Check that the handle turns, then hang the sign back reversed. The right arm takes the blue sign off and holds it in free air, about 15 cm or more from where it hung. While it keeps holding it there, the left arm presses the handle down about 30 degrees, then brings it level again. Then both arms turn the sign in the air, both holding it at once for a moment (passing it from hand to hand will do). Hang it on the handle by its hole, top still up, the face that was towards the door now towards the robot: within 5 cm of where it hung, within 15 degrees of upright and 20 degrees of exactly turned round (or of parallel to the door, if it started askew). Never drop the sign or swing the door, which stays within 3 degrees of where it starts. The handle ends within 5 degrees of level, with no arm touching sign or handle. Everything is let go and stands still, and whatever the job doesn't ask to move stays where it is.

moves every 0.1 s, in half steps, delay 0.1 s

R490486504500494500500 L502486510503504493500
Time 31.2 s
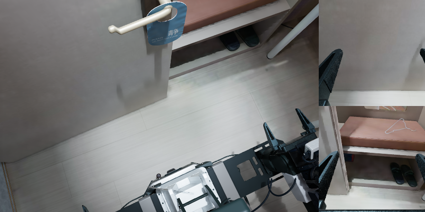C577 R594685284460499592592497540101 L438686217459502591591499542101

R480474507500490500500 L503472519507506483500
R464460513498484499491 L506456531508512475489
R458450517496480498491 L508444536509514469489
R454444526496480498488 L512440544510516467486
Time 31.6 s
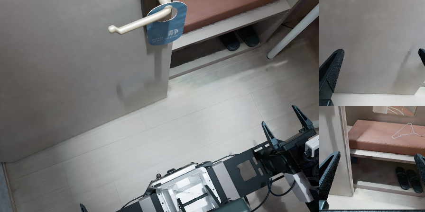C577 R588677286453499588588497547094 L439678222466501594592481534091

R444442528496474498493 L511438546510516467491
R441446536494476498489 L506440546506514466488
R437448536494472498492 L510440548506516466492
R436452538494470498489 L512440549506516466489
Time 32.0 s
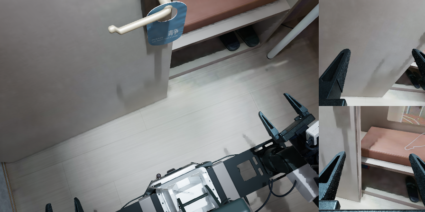C577 R576665291435498576576497565080 L442666230477501597588457521076

R445454548494478498492 L512442549506516466492
R441456551494476499488 L514442549504518465488
R435458546496472500492 L511442550504516465492
R440464548496474498488 L504446547501512468488
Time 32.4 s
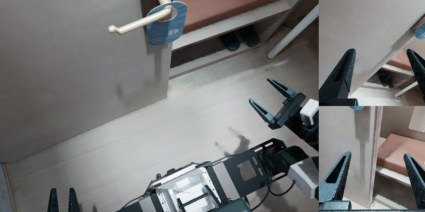C577 R565654299424499565565498576066 L446655239490500600576435508062

R442468545496472498491 L508450547500514470492
R458478537496480498495 L505466535500508478500
R461480540496482498491 L507468535499510478492
R454474541496478498492 L511460541497514471492
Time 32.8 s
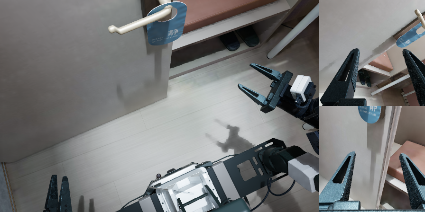C577 R555648306414500550550498586054 L448646245499500600563422501051

R464480534498484499495 L505466535498508480495
R463484536497480501491 L506470537497508477492
R453478539497474501491 L514462543496514468492
R467484536498484499495 L507470534498510480495
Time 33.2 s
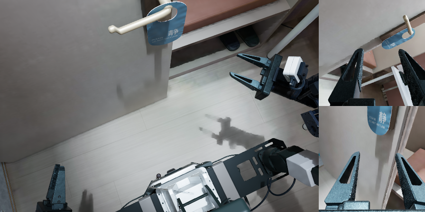C577 R547643312407499536536498593042 L451638252508499600546411496041

R466488538496482498491 L508472536496510479492
R459478539498474499492 L513464545494514469492
R455478555498472499494 L517452553494518467495
R458488554496474498500 L513460551492516468500
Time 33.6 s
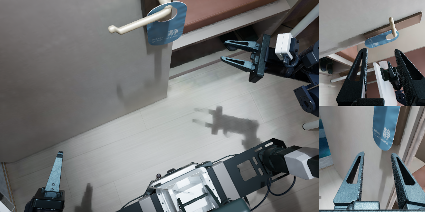C577 R540638319402499520520497598034 L454630259518499598528404494033

R473496538494484498500 L506478537493508480500
R480498531496486498500 L506482531494506482500
R483494523498486499500 L509482530493508482500
R485494524498488499500 L508480527496508485500
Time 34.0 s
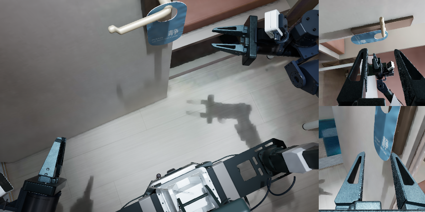C577 R535636324400500510510498600033 L456625264523499597515401495033

R489498521496490498500 L504488526495506487500
R494498515498494499500 L503494519496504490500
R495498511500496500500 L504494517495504491500
R494498508500494500500 L504494515497504492500
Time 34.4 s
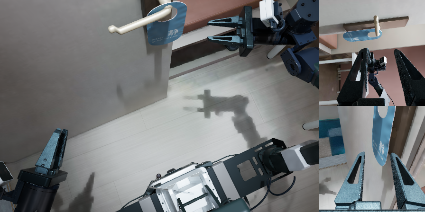C577 R533635327400500504504499600033 L457622267527499596507400497033

R493498510498492499500 L504494517497504492500
R495500511498494499500 L504494517495504491500
R495500513498494499500 L502492516495504491500
R497500507 L502498512496502494500
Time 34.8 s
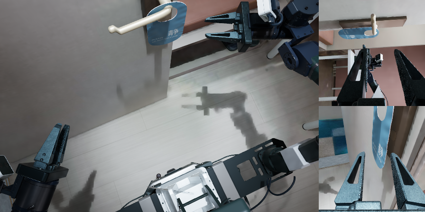C577 R531634329400500499499499600033 L458619269531499595501400499033

R500500504 L499502508
L499504506
L498504504
L498504506
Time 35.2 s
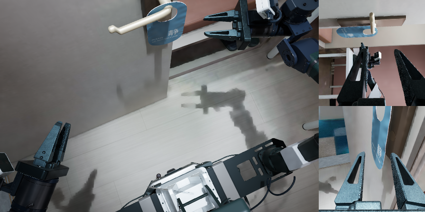C577 R531634330400500498498499600033 L458619270531499595500400499033

L498504506
L498504504
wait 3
R490500509500490500500
R478502517500480500500
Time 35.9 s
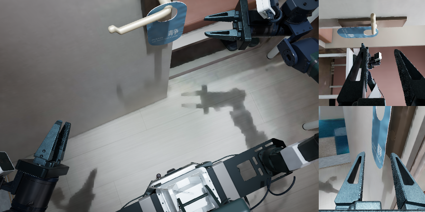C577 R531634329400500495495499600033 L458620270531500595500400500033

R455508529498474499500
R442514529496472498500
R448516521498478499500
R453514508498486499500
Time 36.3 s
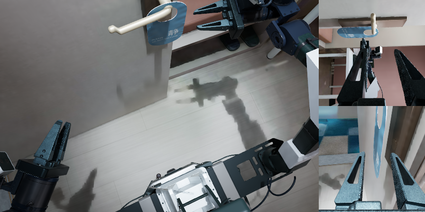C577 R523634334402500479479499598033 L458620270531500595500400500033

R459510500498492499500
R462504492500492500500
R468502493500494500500
R472504495
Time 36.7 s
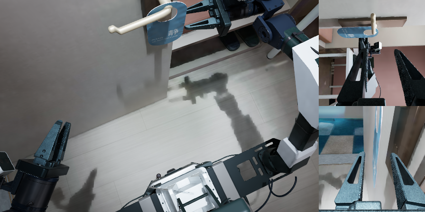C577 R517634334403500474474499597033 L458620270531500595500400500033

R476506496
R479504493498496499500
R479504493
R479504493
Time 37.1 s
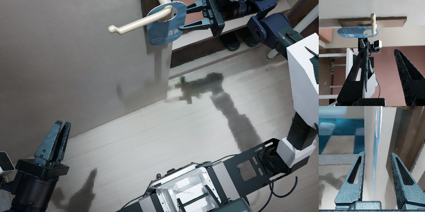C577 R514634333404500473473499596033 L458620270531500595500400500033

R481504494
R487502495
R493502497
R494502498
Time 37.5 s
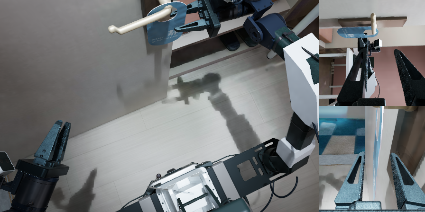C577 R512635333404500473473499596033 L458620270531500595500400500033

R494504498
R494504498
R496502498
hold
hold
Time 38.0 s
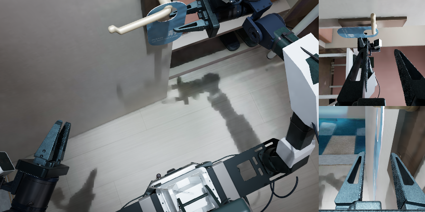C577 R512635332404500473473499596033 L458620270531500595500400500033

hold
R500502500500500500467
R500500500500500500467
R500500500500500500482
hold
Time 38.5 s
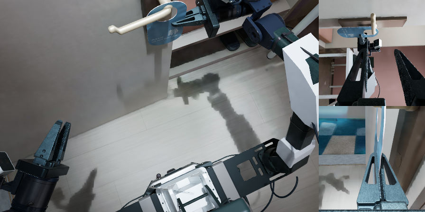C577 R512635332404500473473499596002 L458620270531500595500400500033

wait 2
R500492500500508500498
R499484497500516500499
R501478492500526500498
R503472484502532501498
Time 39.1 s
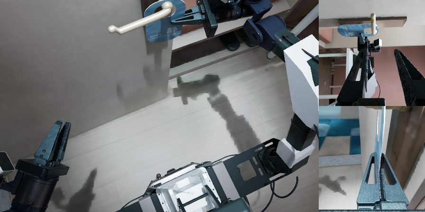C577 R511634334401501484484501599002 L458620270531500595500400500033

R505472478504536502498
R504474476503536503498
R503478473503536503498
R502484470504536502498
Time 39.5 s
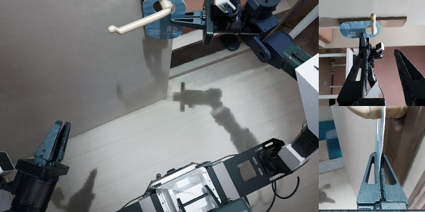C577 R511632333401501513513501599002 L458620270531500595500400500033

R503486468502536501498
R501486468504536502498
R499486471504536502498
R497488472503536503498
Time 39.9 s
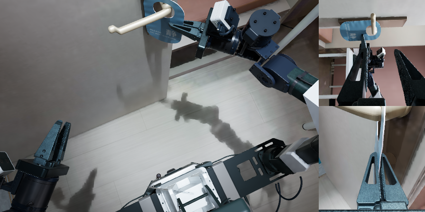C577 R510632329408502540540501592002 L458620270531500595500400500033

R488488473503536503498
R481488472502536501499
R463490469502536501499
R444492463502534501498
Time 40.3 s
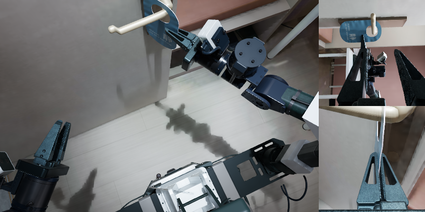C577 R507631326424502565565500576002 L458620270531500595500400500033

R429494459501526503498
R420502457500518500498
R437506469501512498498
R436506473500510500498
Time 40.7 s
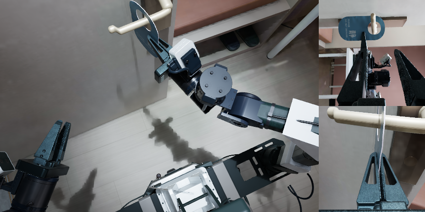C577 R495630319436500577577500564002 L458620270531500595500400500033

R432502475500514500498
R440502477500510500498
R437508475497502501498
R433504478497500503498
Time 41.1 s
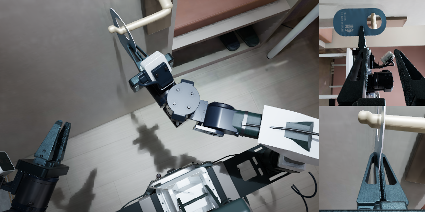C577 R485630315443500582582500557002 L458620270531500595500400500032

R451500483
R456506470494498508498
R455506459489498515498
R473508436484490522498
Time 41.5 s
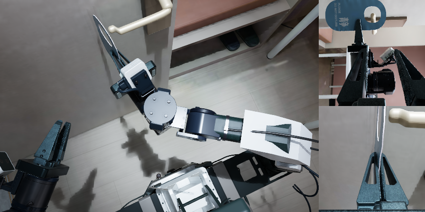C577 R476630310442500582581509557002 L458620270531500595500400500032

R500518428482486521498
R513512453490492513498
R525496463487492521498
R530502465479488528498
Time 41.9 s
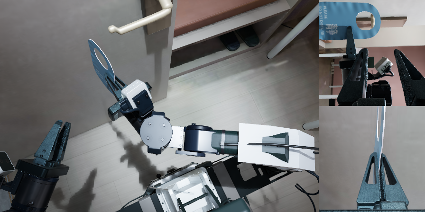C577 R476635300437501578575525561002 L458620270531500595500400500032

R535510463477486527498
R538508466477486529498
R539508471475486528498
R539508475476486527498
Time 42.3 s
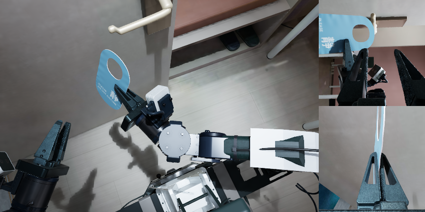C577 R481639293430502571562550561002 L458620270531500595500400500032

R540506478476486527498
R542508479474486526498
R547508481472486525498 L511500520500496500500
R548508484472486525498 L525502539500492500500
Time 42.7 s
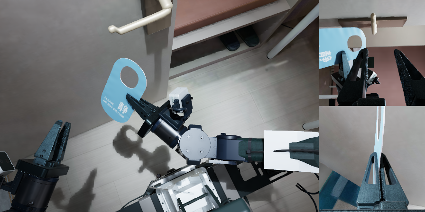C577 R488643289423502563546571554002 L458620271528500596500400500032

R548504490475490524498 L542504555500492500500
R546504494478492521498 L548502562502492501500
R539502499482492516498 L543500553502494501500
R540502502481492514498 L542502555500492500500
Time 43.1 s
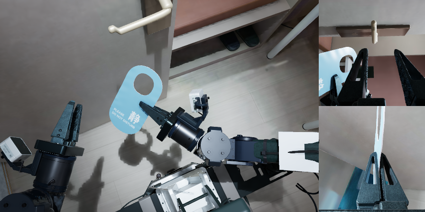C577 R495646286418502557532584544002 L465620282521500598499400500032

R542502503480494517498 L544502560500490500500
R542500503482494516498 L546502556500492500500
R544502504480494516498 L545504558499492502500
R548502505478494517498 L545502563501490503500
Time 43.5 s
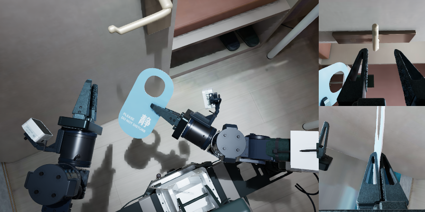C577 R501649285414502552521593531002 L472620293512500599499400501032

R545500506480494516498 L544500560502492501500
R544500508481494514498 L543504557500492500500
R542500509481494514498 L536504552500490500500
R539500510485496511498 L535502545500492500500
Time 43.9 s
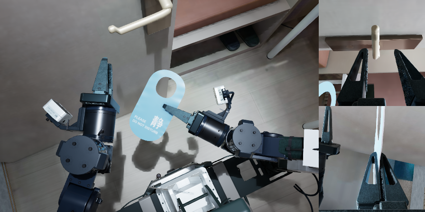C577 R509651286411502546511598518002 L479620303504499600499400499032

R535498509487498510498 L530504537
R533498510487498510498 L522504529499496502500
R528496510490498509498 L515502522
R526496511491498507498 L513500516
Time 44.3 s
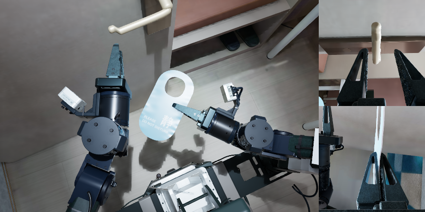C577 R514652287410502544507599509002 L483620309501499600499400499032

R523496508492498508498 L510502513500498500500
R523496508493500506498 L508500512
R521498507493500506498 L510502513499498502500
R520496509493498506498 L508502512
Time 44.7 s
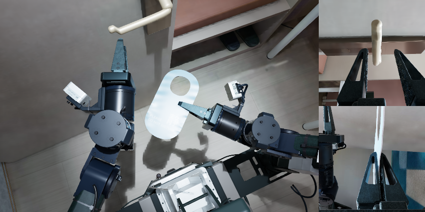C577 R517652287409501542503600503002 L484620312499499600499400499032

R517498507493498506498 L509502510500498500500
R512494507 L504500506
R507494503 L504500502
R506494502
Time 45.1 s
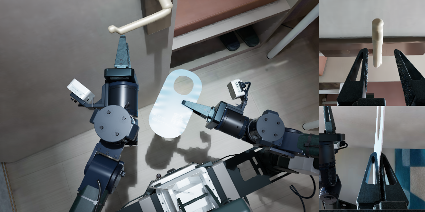C577 R518653288409501541502600500002 L485621313498500600499400500032

R506494502
R506494502
R504494502
R504494502
R502498501
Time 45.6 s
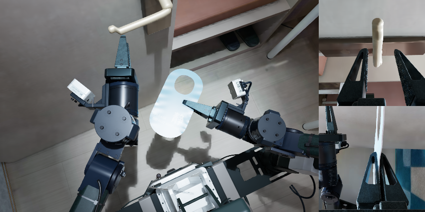C577 R519652288409501541501600500002 L486621313498500600499400500032

hold
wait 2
L499500513
L500500526
L498504540
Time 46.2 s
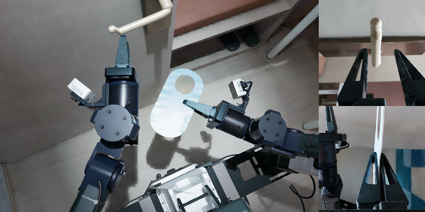C577 R519652288409500541500600500002 L486620314499499600498400499032

L496508550
L495508548
L495508541
L496504524499500502467
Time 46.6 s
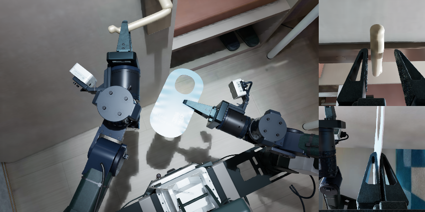C577 R519652288409500541500600500002 L486620321499499600499400499032

L495504511499498502467
L494502504500498500482
L497496503502500501487
L497496503502500501487
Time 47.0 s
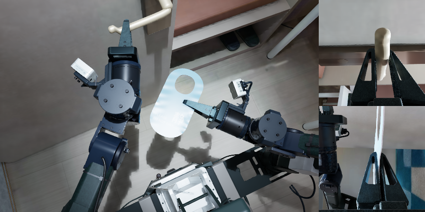C577 R519652288409500541500600500002 L487621323499500600499400500014

L495496502502500501487
L495504502502498490490
L497510503502498481490
L500520504501500468490
L502530505501500457490
L504536506499500456490
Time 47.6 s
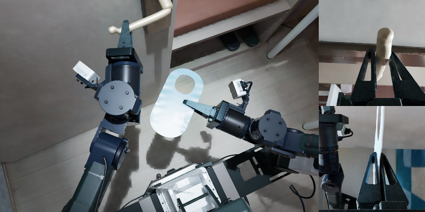C577 R519652288409500541500600500002 L487623323499499600481402498015

L508540506499500456490
L509542508498500458490
L513542510497502457490
L509532508497502472490
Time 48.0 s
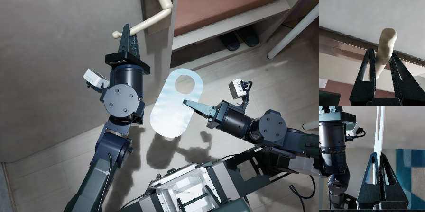C577 R519652288409500541500600500002 L488627324498498600457410498016

L511530509497502477490
L513534510497502471490
L515534511497502471490
L513526510498502484490
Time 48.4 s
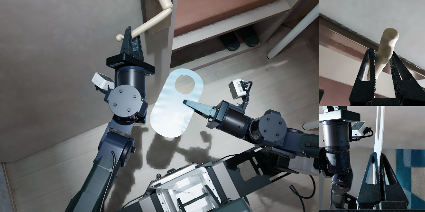C577 R519652288409500541500600500002 L489630324498499600440420498016

L513526510498502484490
L517530512498502480490
L519530512498502475490
L519532512497502477490
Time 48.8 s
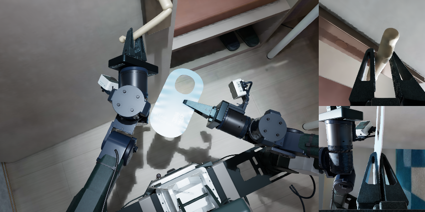C577 R519652288409500541500600500002 L490632325497499600432427498016

L515526511498502484490
L513522510499504493490
L511518509
L511518509
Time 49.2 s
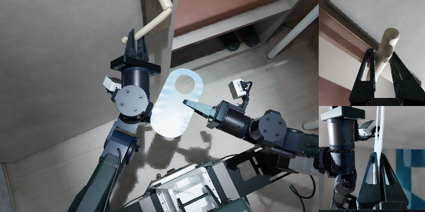C577 R519652288409500541500600500002 L490633325497499600428431498016

L511518509
L511518509
L511518509
L511518509
L511518509
L511518509
L511518509
L511518509
L511518509
L504510506496504514490
L497500503498504530490
L493494501497502538490
L494492499495502537490
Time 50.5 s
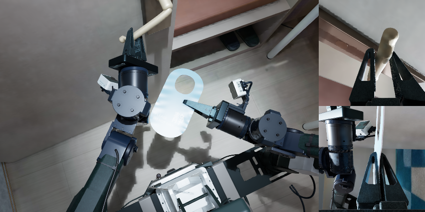C577 R519652288409500541500600500002 L489630325498498600442419497016

L494490499494502539490
L494488499496502540490
L494488499497500538490
L494486499495500537490
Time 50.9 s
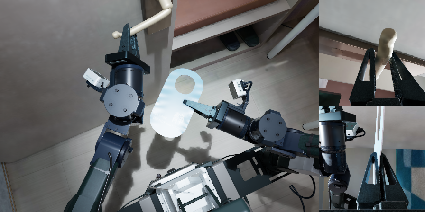C577 R519652288409500541500600500002 L487625324498497600468405497015

L496486500495500537490
L496484500494500539490
L496490500496500531490
L495492502496500524490
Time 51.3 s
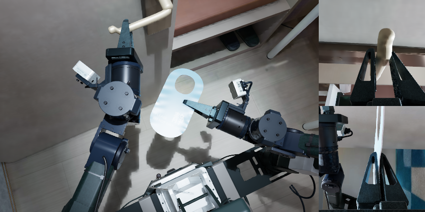C577 R519652288409500541500600500002 L487621323499498600491400498015

L495496502499500513518
L496498500499498502519
L496498500500498500514
hold
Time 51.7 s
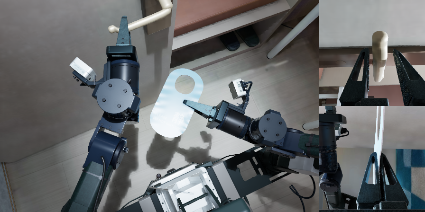C577 R519652288409500541500600500002 L486620324498499600499400499030

L502504501
L502504501
L503504499
L503504499
hold
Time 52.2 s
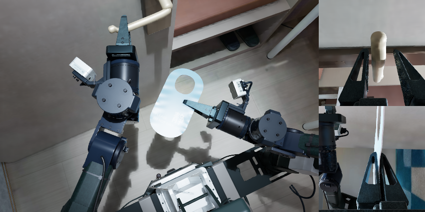C577 R519652288409500541500600500002 L486620324498499600499400499030

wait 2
L499500476
L497500451
L503498432
L509488419503504499500
L513490419
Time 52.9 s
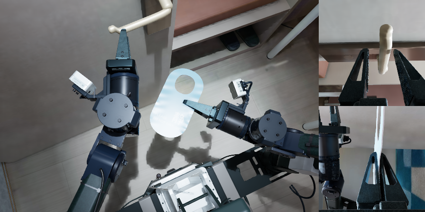C577 R519652288409500541500600500002 L486623314498501600500400501031

L515498419503508499500
L519502421503512499500
L517506420502512501500
L511500444503508499500
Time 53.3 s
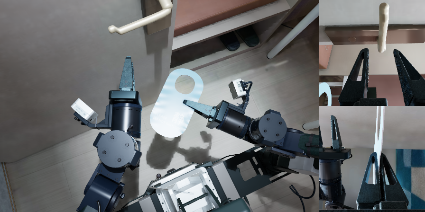C577 R519652288409500541500600500002 L489624299504501600500400501031

L513504445503512499500
L516512437503516499500
L522522427500520500500
L514508447503514499500
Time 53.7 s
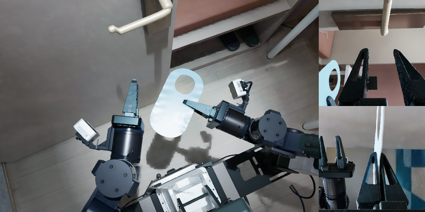C577 R519652288409500541500600500002 L492627288513501599500400501031

L513512449503514499500
L517522440501518498500
L522532429500522500500
L513516449503514499500
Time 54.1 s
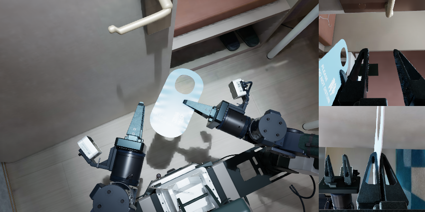C577 R519652288409500541500600500002 L495631279522501598500400501031

L512524457503514499500
L517540455503516499500
L520556448499518502500
L515534465500512500500
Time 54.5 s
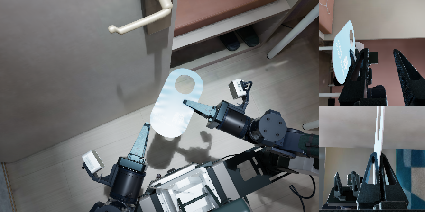C577 R519652288409500541500600500002 L498639269533501594500400501031

L512536477501508498500
L516552478503508499500
L518562479499510502500
L525550498499508502500
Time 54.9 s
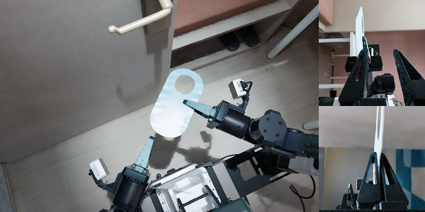C577 R519652288409500541500600500002 L500647265538499592499400499031

L533538514
L527528514
L520518519
L513504525
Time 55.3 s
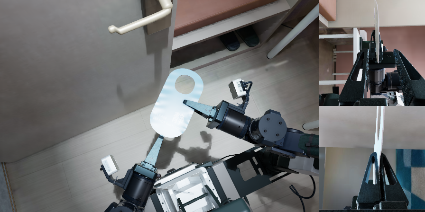C577 R519652288409500541500600500002 L505653267540500592500400500031

L512498527
L509498525
L507500518
L504498515
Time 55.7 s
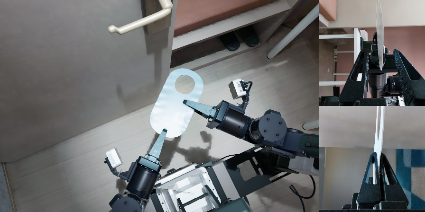C577 R519652288409500541500600500002 L507653271540500592500400501031

L504496515
L504496517
L506496518
L503498512
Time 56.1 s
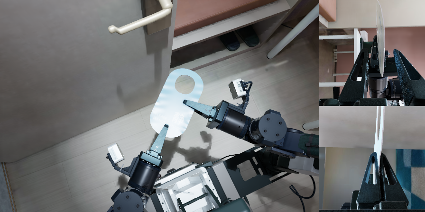C577 R519652288409500541500600500002 L508653274540500592500400500031

L501498507501502498469
L501496503501502498469
L499496502500500500483
hold
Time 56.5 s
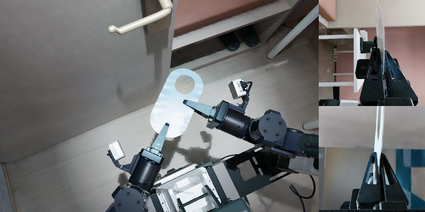C577 R519652288409500541500600500002 L508653275541500591500400500002

hold
hold
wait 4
R500500500500500500528
R500500500500500500528
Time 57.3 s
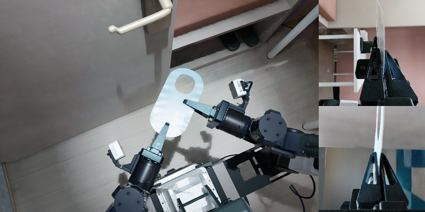C577 R519652288409500542500600500009 L508652275541500591500400500002

R500500500500500500520
hold
hold
hold
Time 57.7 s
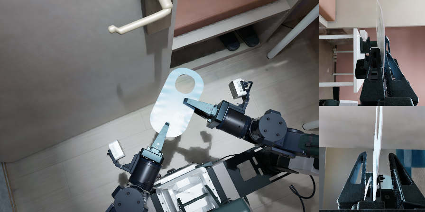C577 R519652288409500542500600500029 L508652275541500591500400500002

hold
R518500493
R536500483
R551496476
R557496472
R538496482 L500500500512500523499
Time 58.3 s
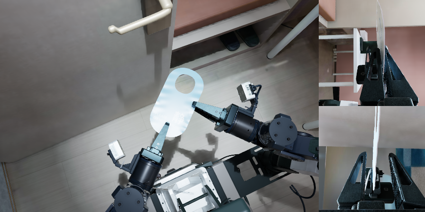C577 R527652285409500542500600500029 L508652275541500591500400500002

R519494491 L500500500523500547499
R506500496 L500498500534500573499
R503504497 L500500500542500594499
L500500500545500599499
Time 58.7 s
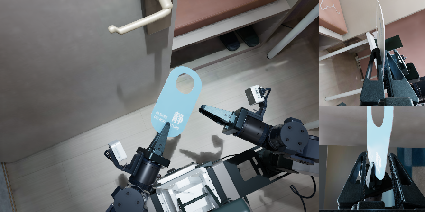C577 R529651284409499542499600501029 L508652275541499591550417477002

L500500500545500598499
L500502500545500599499
R502502496 L500502500543500597499
L500500500543500597499
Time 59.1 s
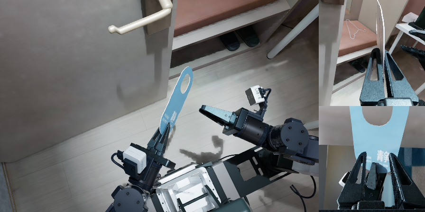C577 R529651284409499542499600501029 L507652275541498591590484459002

L500500500545500599499
L500500500545500599499
R501500498 L500500500545500598499
L501500498545500598499
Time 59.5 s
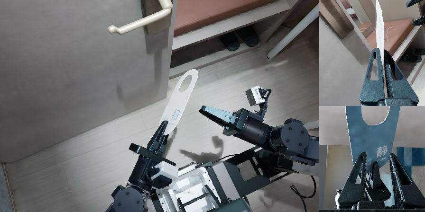C577 R530652283409499542499600501029 L507652275542498591571563468002

R501500498 L500500500545500599499
L502500501543500597499
R503500499 L502500501543500597499
R490500504 L503500499525500554499
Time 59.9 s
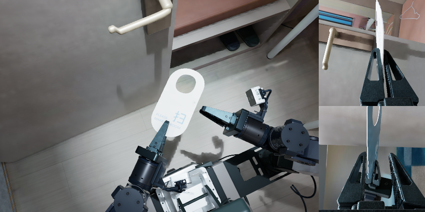C577 R530652283409499542499600501029 L507651275542499591506600498002

R479500508 L501502498506500511499
R468502514
R467500516
R469500517
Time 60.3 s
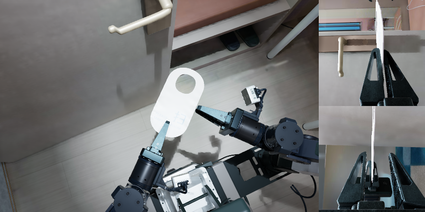C577 R526653284409500541501600500029 L507651275542499591501600501002

R476500516
R479500513
R485498511
R485498511
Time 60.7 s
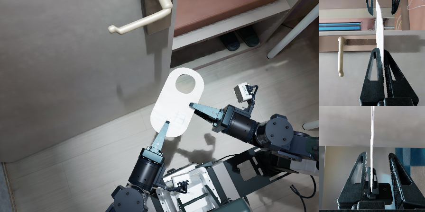C577 R522653286409501541501600500029 L507651275542499591501600501002

R485496511
R485498511
R487498510
R492498508500502500471
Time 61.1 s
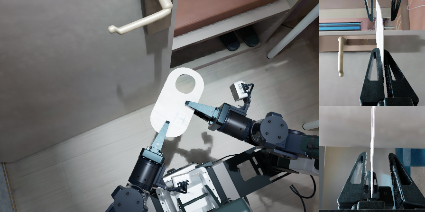C577 R520653287409501541501600500029 L507651275542499591501600501002

R496496505500502500471
R498496504500500500484
R498500504
R498500504
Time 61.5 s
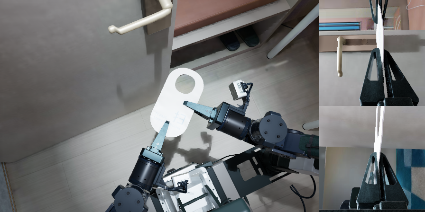C577 R519652287409500541500600500002 L507652275542499591501600501002

hold
hold
hold
hold
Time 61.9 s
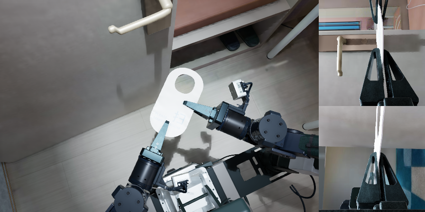C577 R519652287409500541500600500002 L507652275542499591501600501002

hold
L502500501500502500529
L502500501500502500529
L500500500499500502520
hold
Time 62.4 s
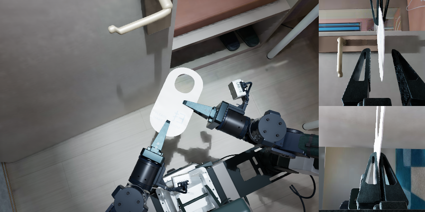C577 R519652288409501541501600500002 L508652275543499590501600501029

hold
hold
hold
L492500479
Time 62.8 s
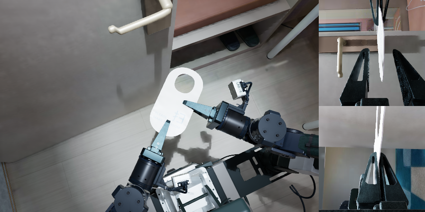C577 R519652288409501541501600500002 L508652275543499590500600500029

L486500457
L474498439
L464498432
L465498444
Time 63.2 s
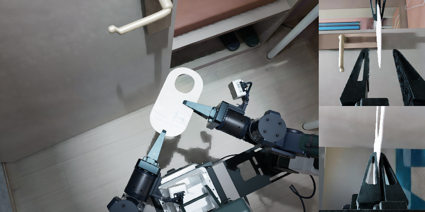C577 R519652288409501541501600500002 L504652268542500591500600500029

R488496497507502499499 L460496446
R478494495513504495499 L452498445
R472498488512502492499 L451500446
R464494487517504490499 L445494450
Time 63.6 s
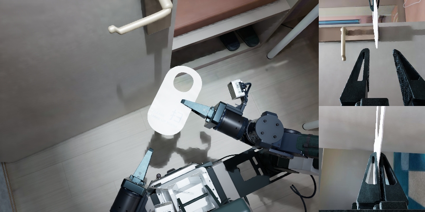C577 R517651288410500545502600506002 L495652256543500590500600500029

R455492487523506486499 L440498453
R455494487520504489499 L443496460
R450494490523506486499 L446496468
R443492491529510482499 L446496473
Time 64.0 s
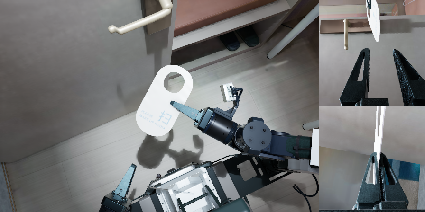C577 R509648287414499550512597522002 L486652249544500590500600500029

R436488492531508478498 L463500484
R435492494531508478498 L481498494
R439488500531510478498 L496502498
R441490501529510478498 L498504499
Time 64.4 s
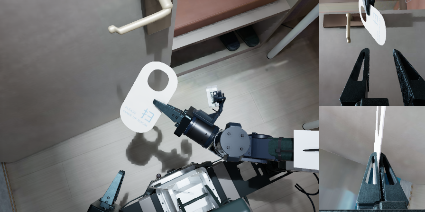C577 R499645287418499557528587541002 L481651247543498590500600502029

R446488505529512478498
R447488506530512476498
R450488509528510475498
R454488511528510475498
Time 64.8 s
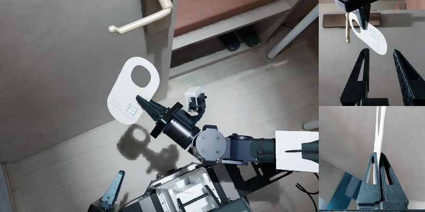C577 R490641289423500564546570555002 L481651247543499590500600501029

R459488515528512475498
R459488515526512474498
R461486520525514472498
R461484525525514472498
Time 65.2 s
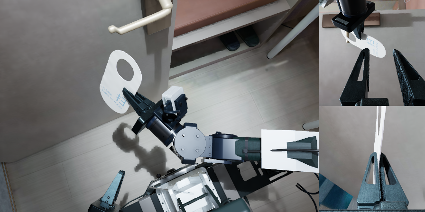C577 R484637293429500571561551561002 L481651247543499590500600501029

R461484531524514473498
R463486536524514473498
R468490545523514471498
R474492545520512474498
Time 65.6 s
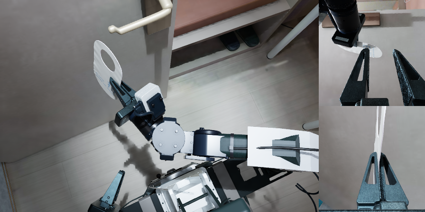C577 R476632299437499578575523561002 L481651247543499590500600501029

R482496538512508481498
R492500534508506486498
R498500530509504489498
R502500527508502491498
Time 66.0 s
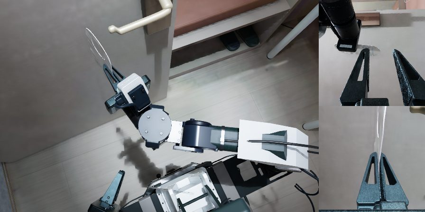C577 R475631305441500581580510559002 L481651247543499590500600501029

R500500522506502492498
R500500520503502493498
R500500520505502493498
R500502520506502492498
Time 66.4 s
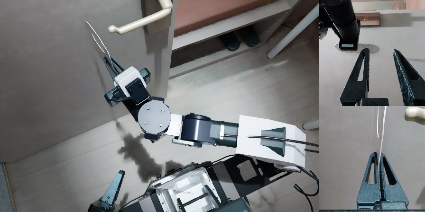C577 R475631309442500581581504558002 L481651247543499590500600501029

R498502519506502492498
R499500513
R499502506
R499504502
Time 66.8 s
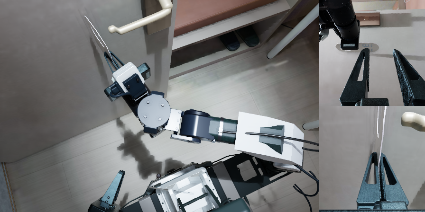C577 R475630311443499582582501557002 L481651247543499590500600501029

hold
hold
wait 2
R515502511
R529500519
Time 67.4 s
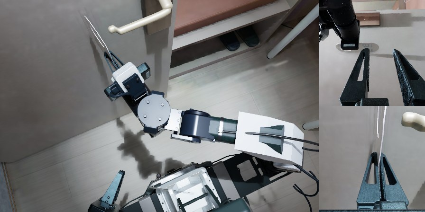C577 R475631311442500581581500558002 L481651247543499590500600501029

R550496526
R566486524
R577484524498494504498
R581484524498486504498
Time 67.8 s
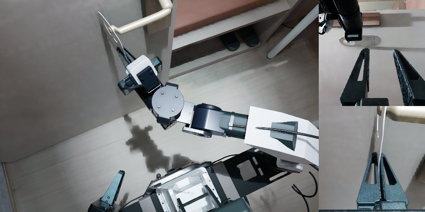C577 R483633315441502581581499559002 L481651247543499590500600501029

R560482517500494504498
R561482520502494505498
R561490520501484503498
R559496525500490500498
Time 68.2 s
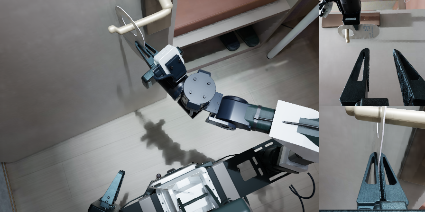C577 R493632319433501574574499567002 L481651247543499590500600501029

R564484527500488504498
R564488527500478504498
R554490525501490503498
R548488525501486503498
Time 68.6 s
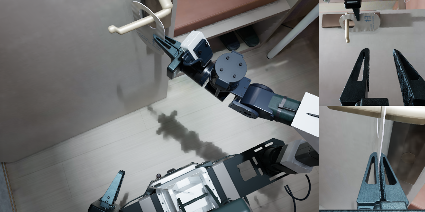C577 R505632325425502566566500575002 L481651247543499590500600501029

R540492517501468503498
R544494530501468503498
R536492528501470503498
R521494522501468503498
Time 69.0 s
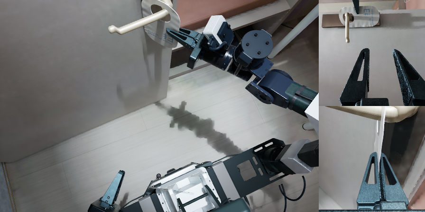C577 R510632327410501543543501590002 L481651247543499590500600501029

R514498523500466500498
R508500527500466500498
R505500528500466500498
R501506529498466499498
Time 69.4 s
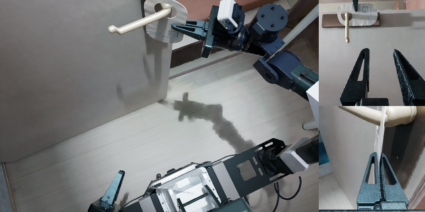C577 R512630328402500520520500598002 L481651247543499590500600501029

R499508528498466499498
R497510527498466499498
R495514528498466499498
R494518524498472499498
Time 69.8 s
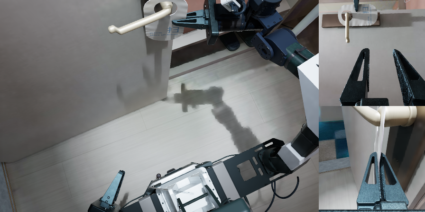C577 R512630331401500490490499599002 L481651247543499590500600501029

R493522521498478499498
R495520513498480499498
R497514512498488499498
R498514510498492499498
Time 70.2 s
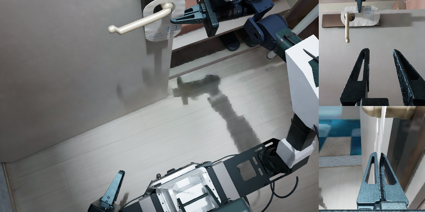C577 R511633334403500476476500597002 L481651247543499590500600501029

R498514504500492500498
R498510504
R498506504
hold
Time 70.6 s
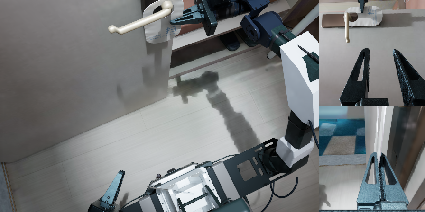C577 R511636334404500473473501596002 L481651247543499590500600501029

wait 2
R500498500500500500521
R500498500500500500521
R500500500500500500515
hold
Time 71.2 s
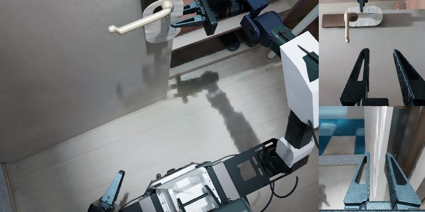C577 R511635334404500473473501596022 L481651247543499590500600501029

hold
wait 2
R517500505
R534500512
R551498518
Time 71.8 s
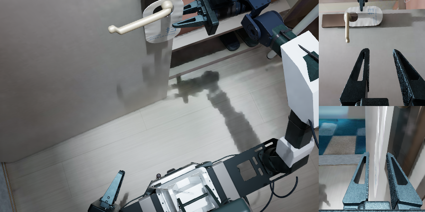C577 R513636335404500472472501596022 L481651247543499590500600501029

R555498515
R550496510
R530494506
R523496501500508500500
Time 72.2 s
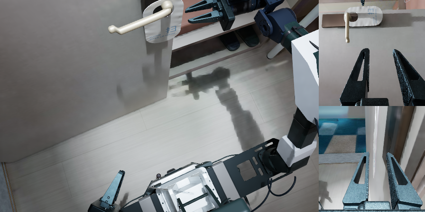C577 R522636338404500473473501596022 L481651247543499590500600501029

R523496497500510500500
R525494493502510501500
R520492493504510502500
R518494494502508501500
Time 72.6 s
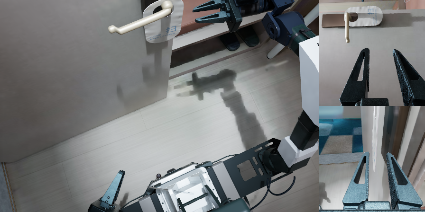C577 R526636338402500479479501598022 L481651247543499590500600501029

R517496496500508500500
R516496498502508501500
R517496496502506501500
R512496497
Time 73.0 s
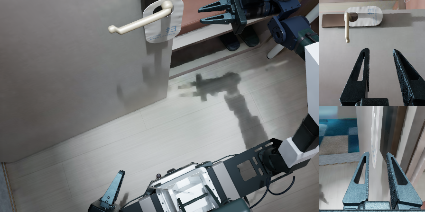C577 R529636337401500483483501599022 L481651247543499590500600501029

R505496498
R501496498
hold
hold
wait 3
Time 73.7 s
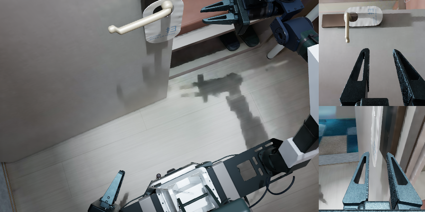C577 R530635337401500484484501599022 L481651247543499590500600501029

hold
hold
hold
hold
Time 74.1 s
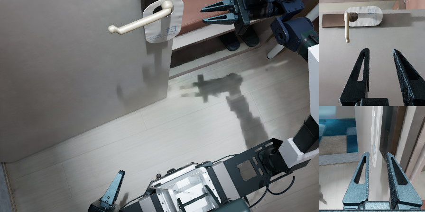C577 R530635337401500484484500599022 L481651247543499590500600501029

hold
hold
hold
hold
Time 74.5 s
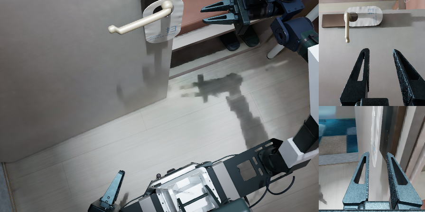C577 R530635337401500484484500599022 L481651247543499590500600501029

done
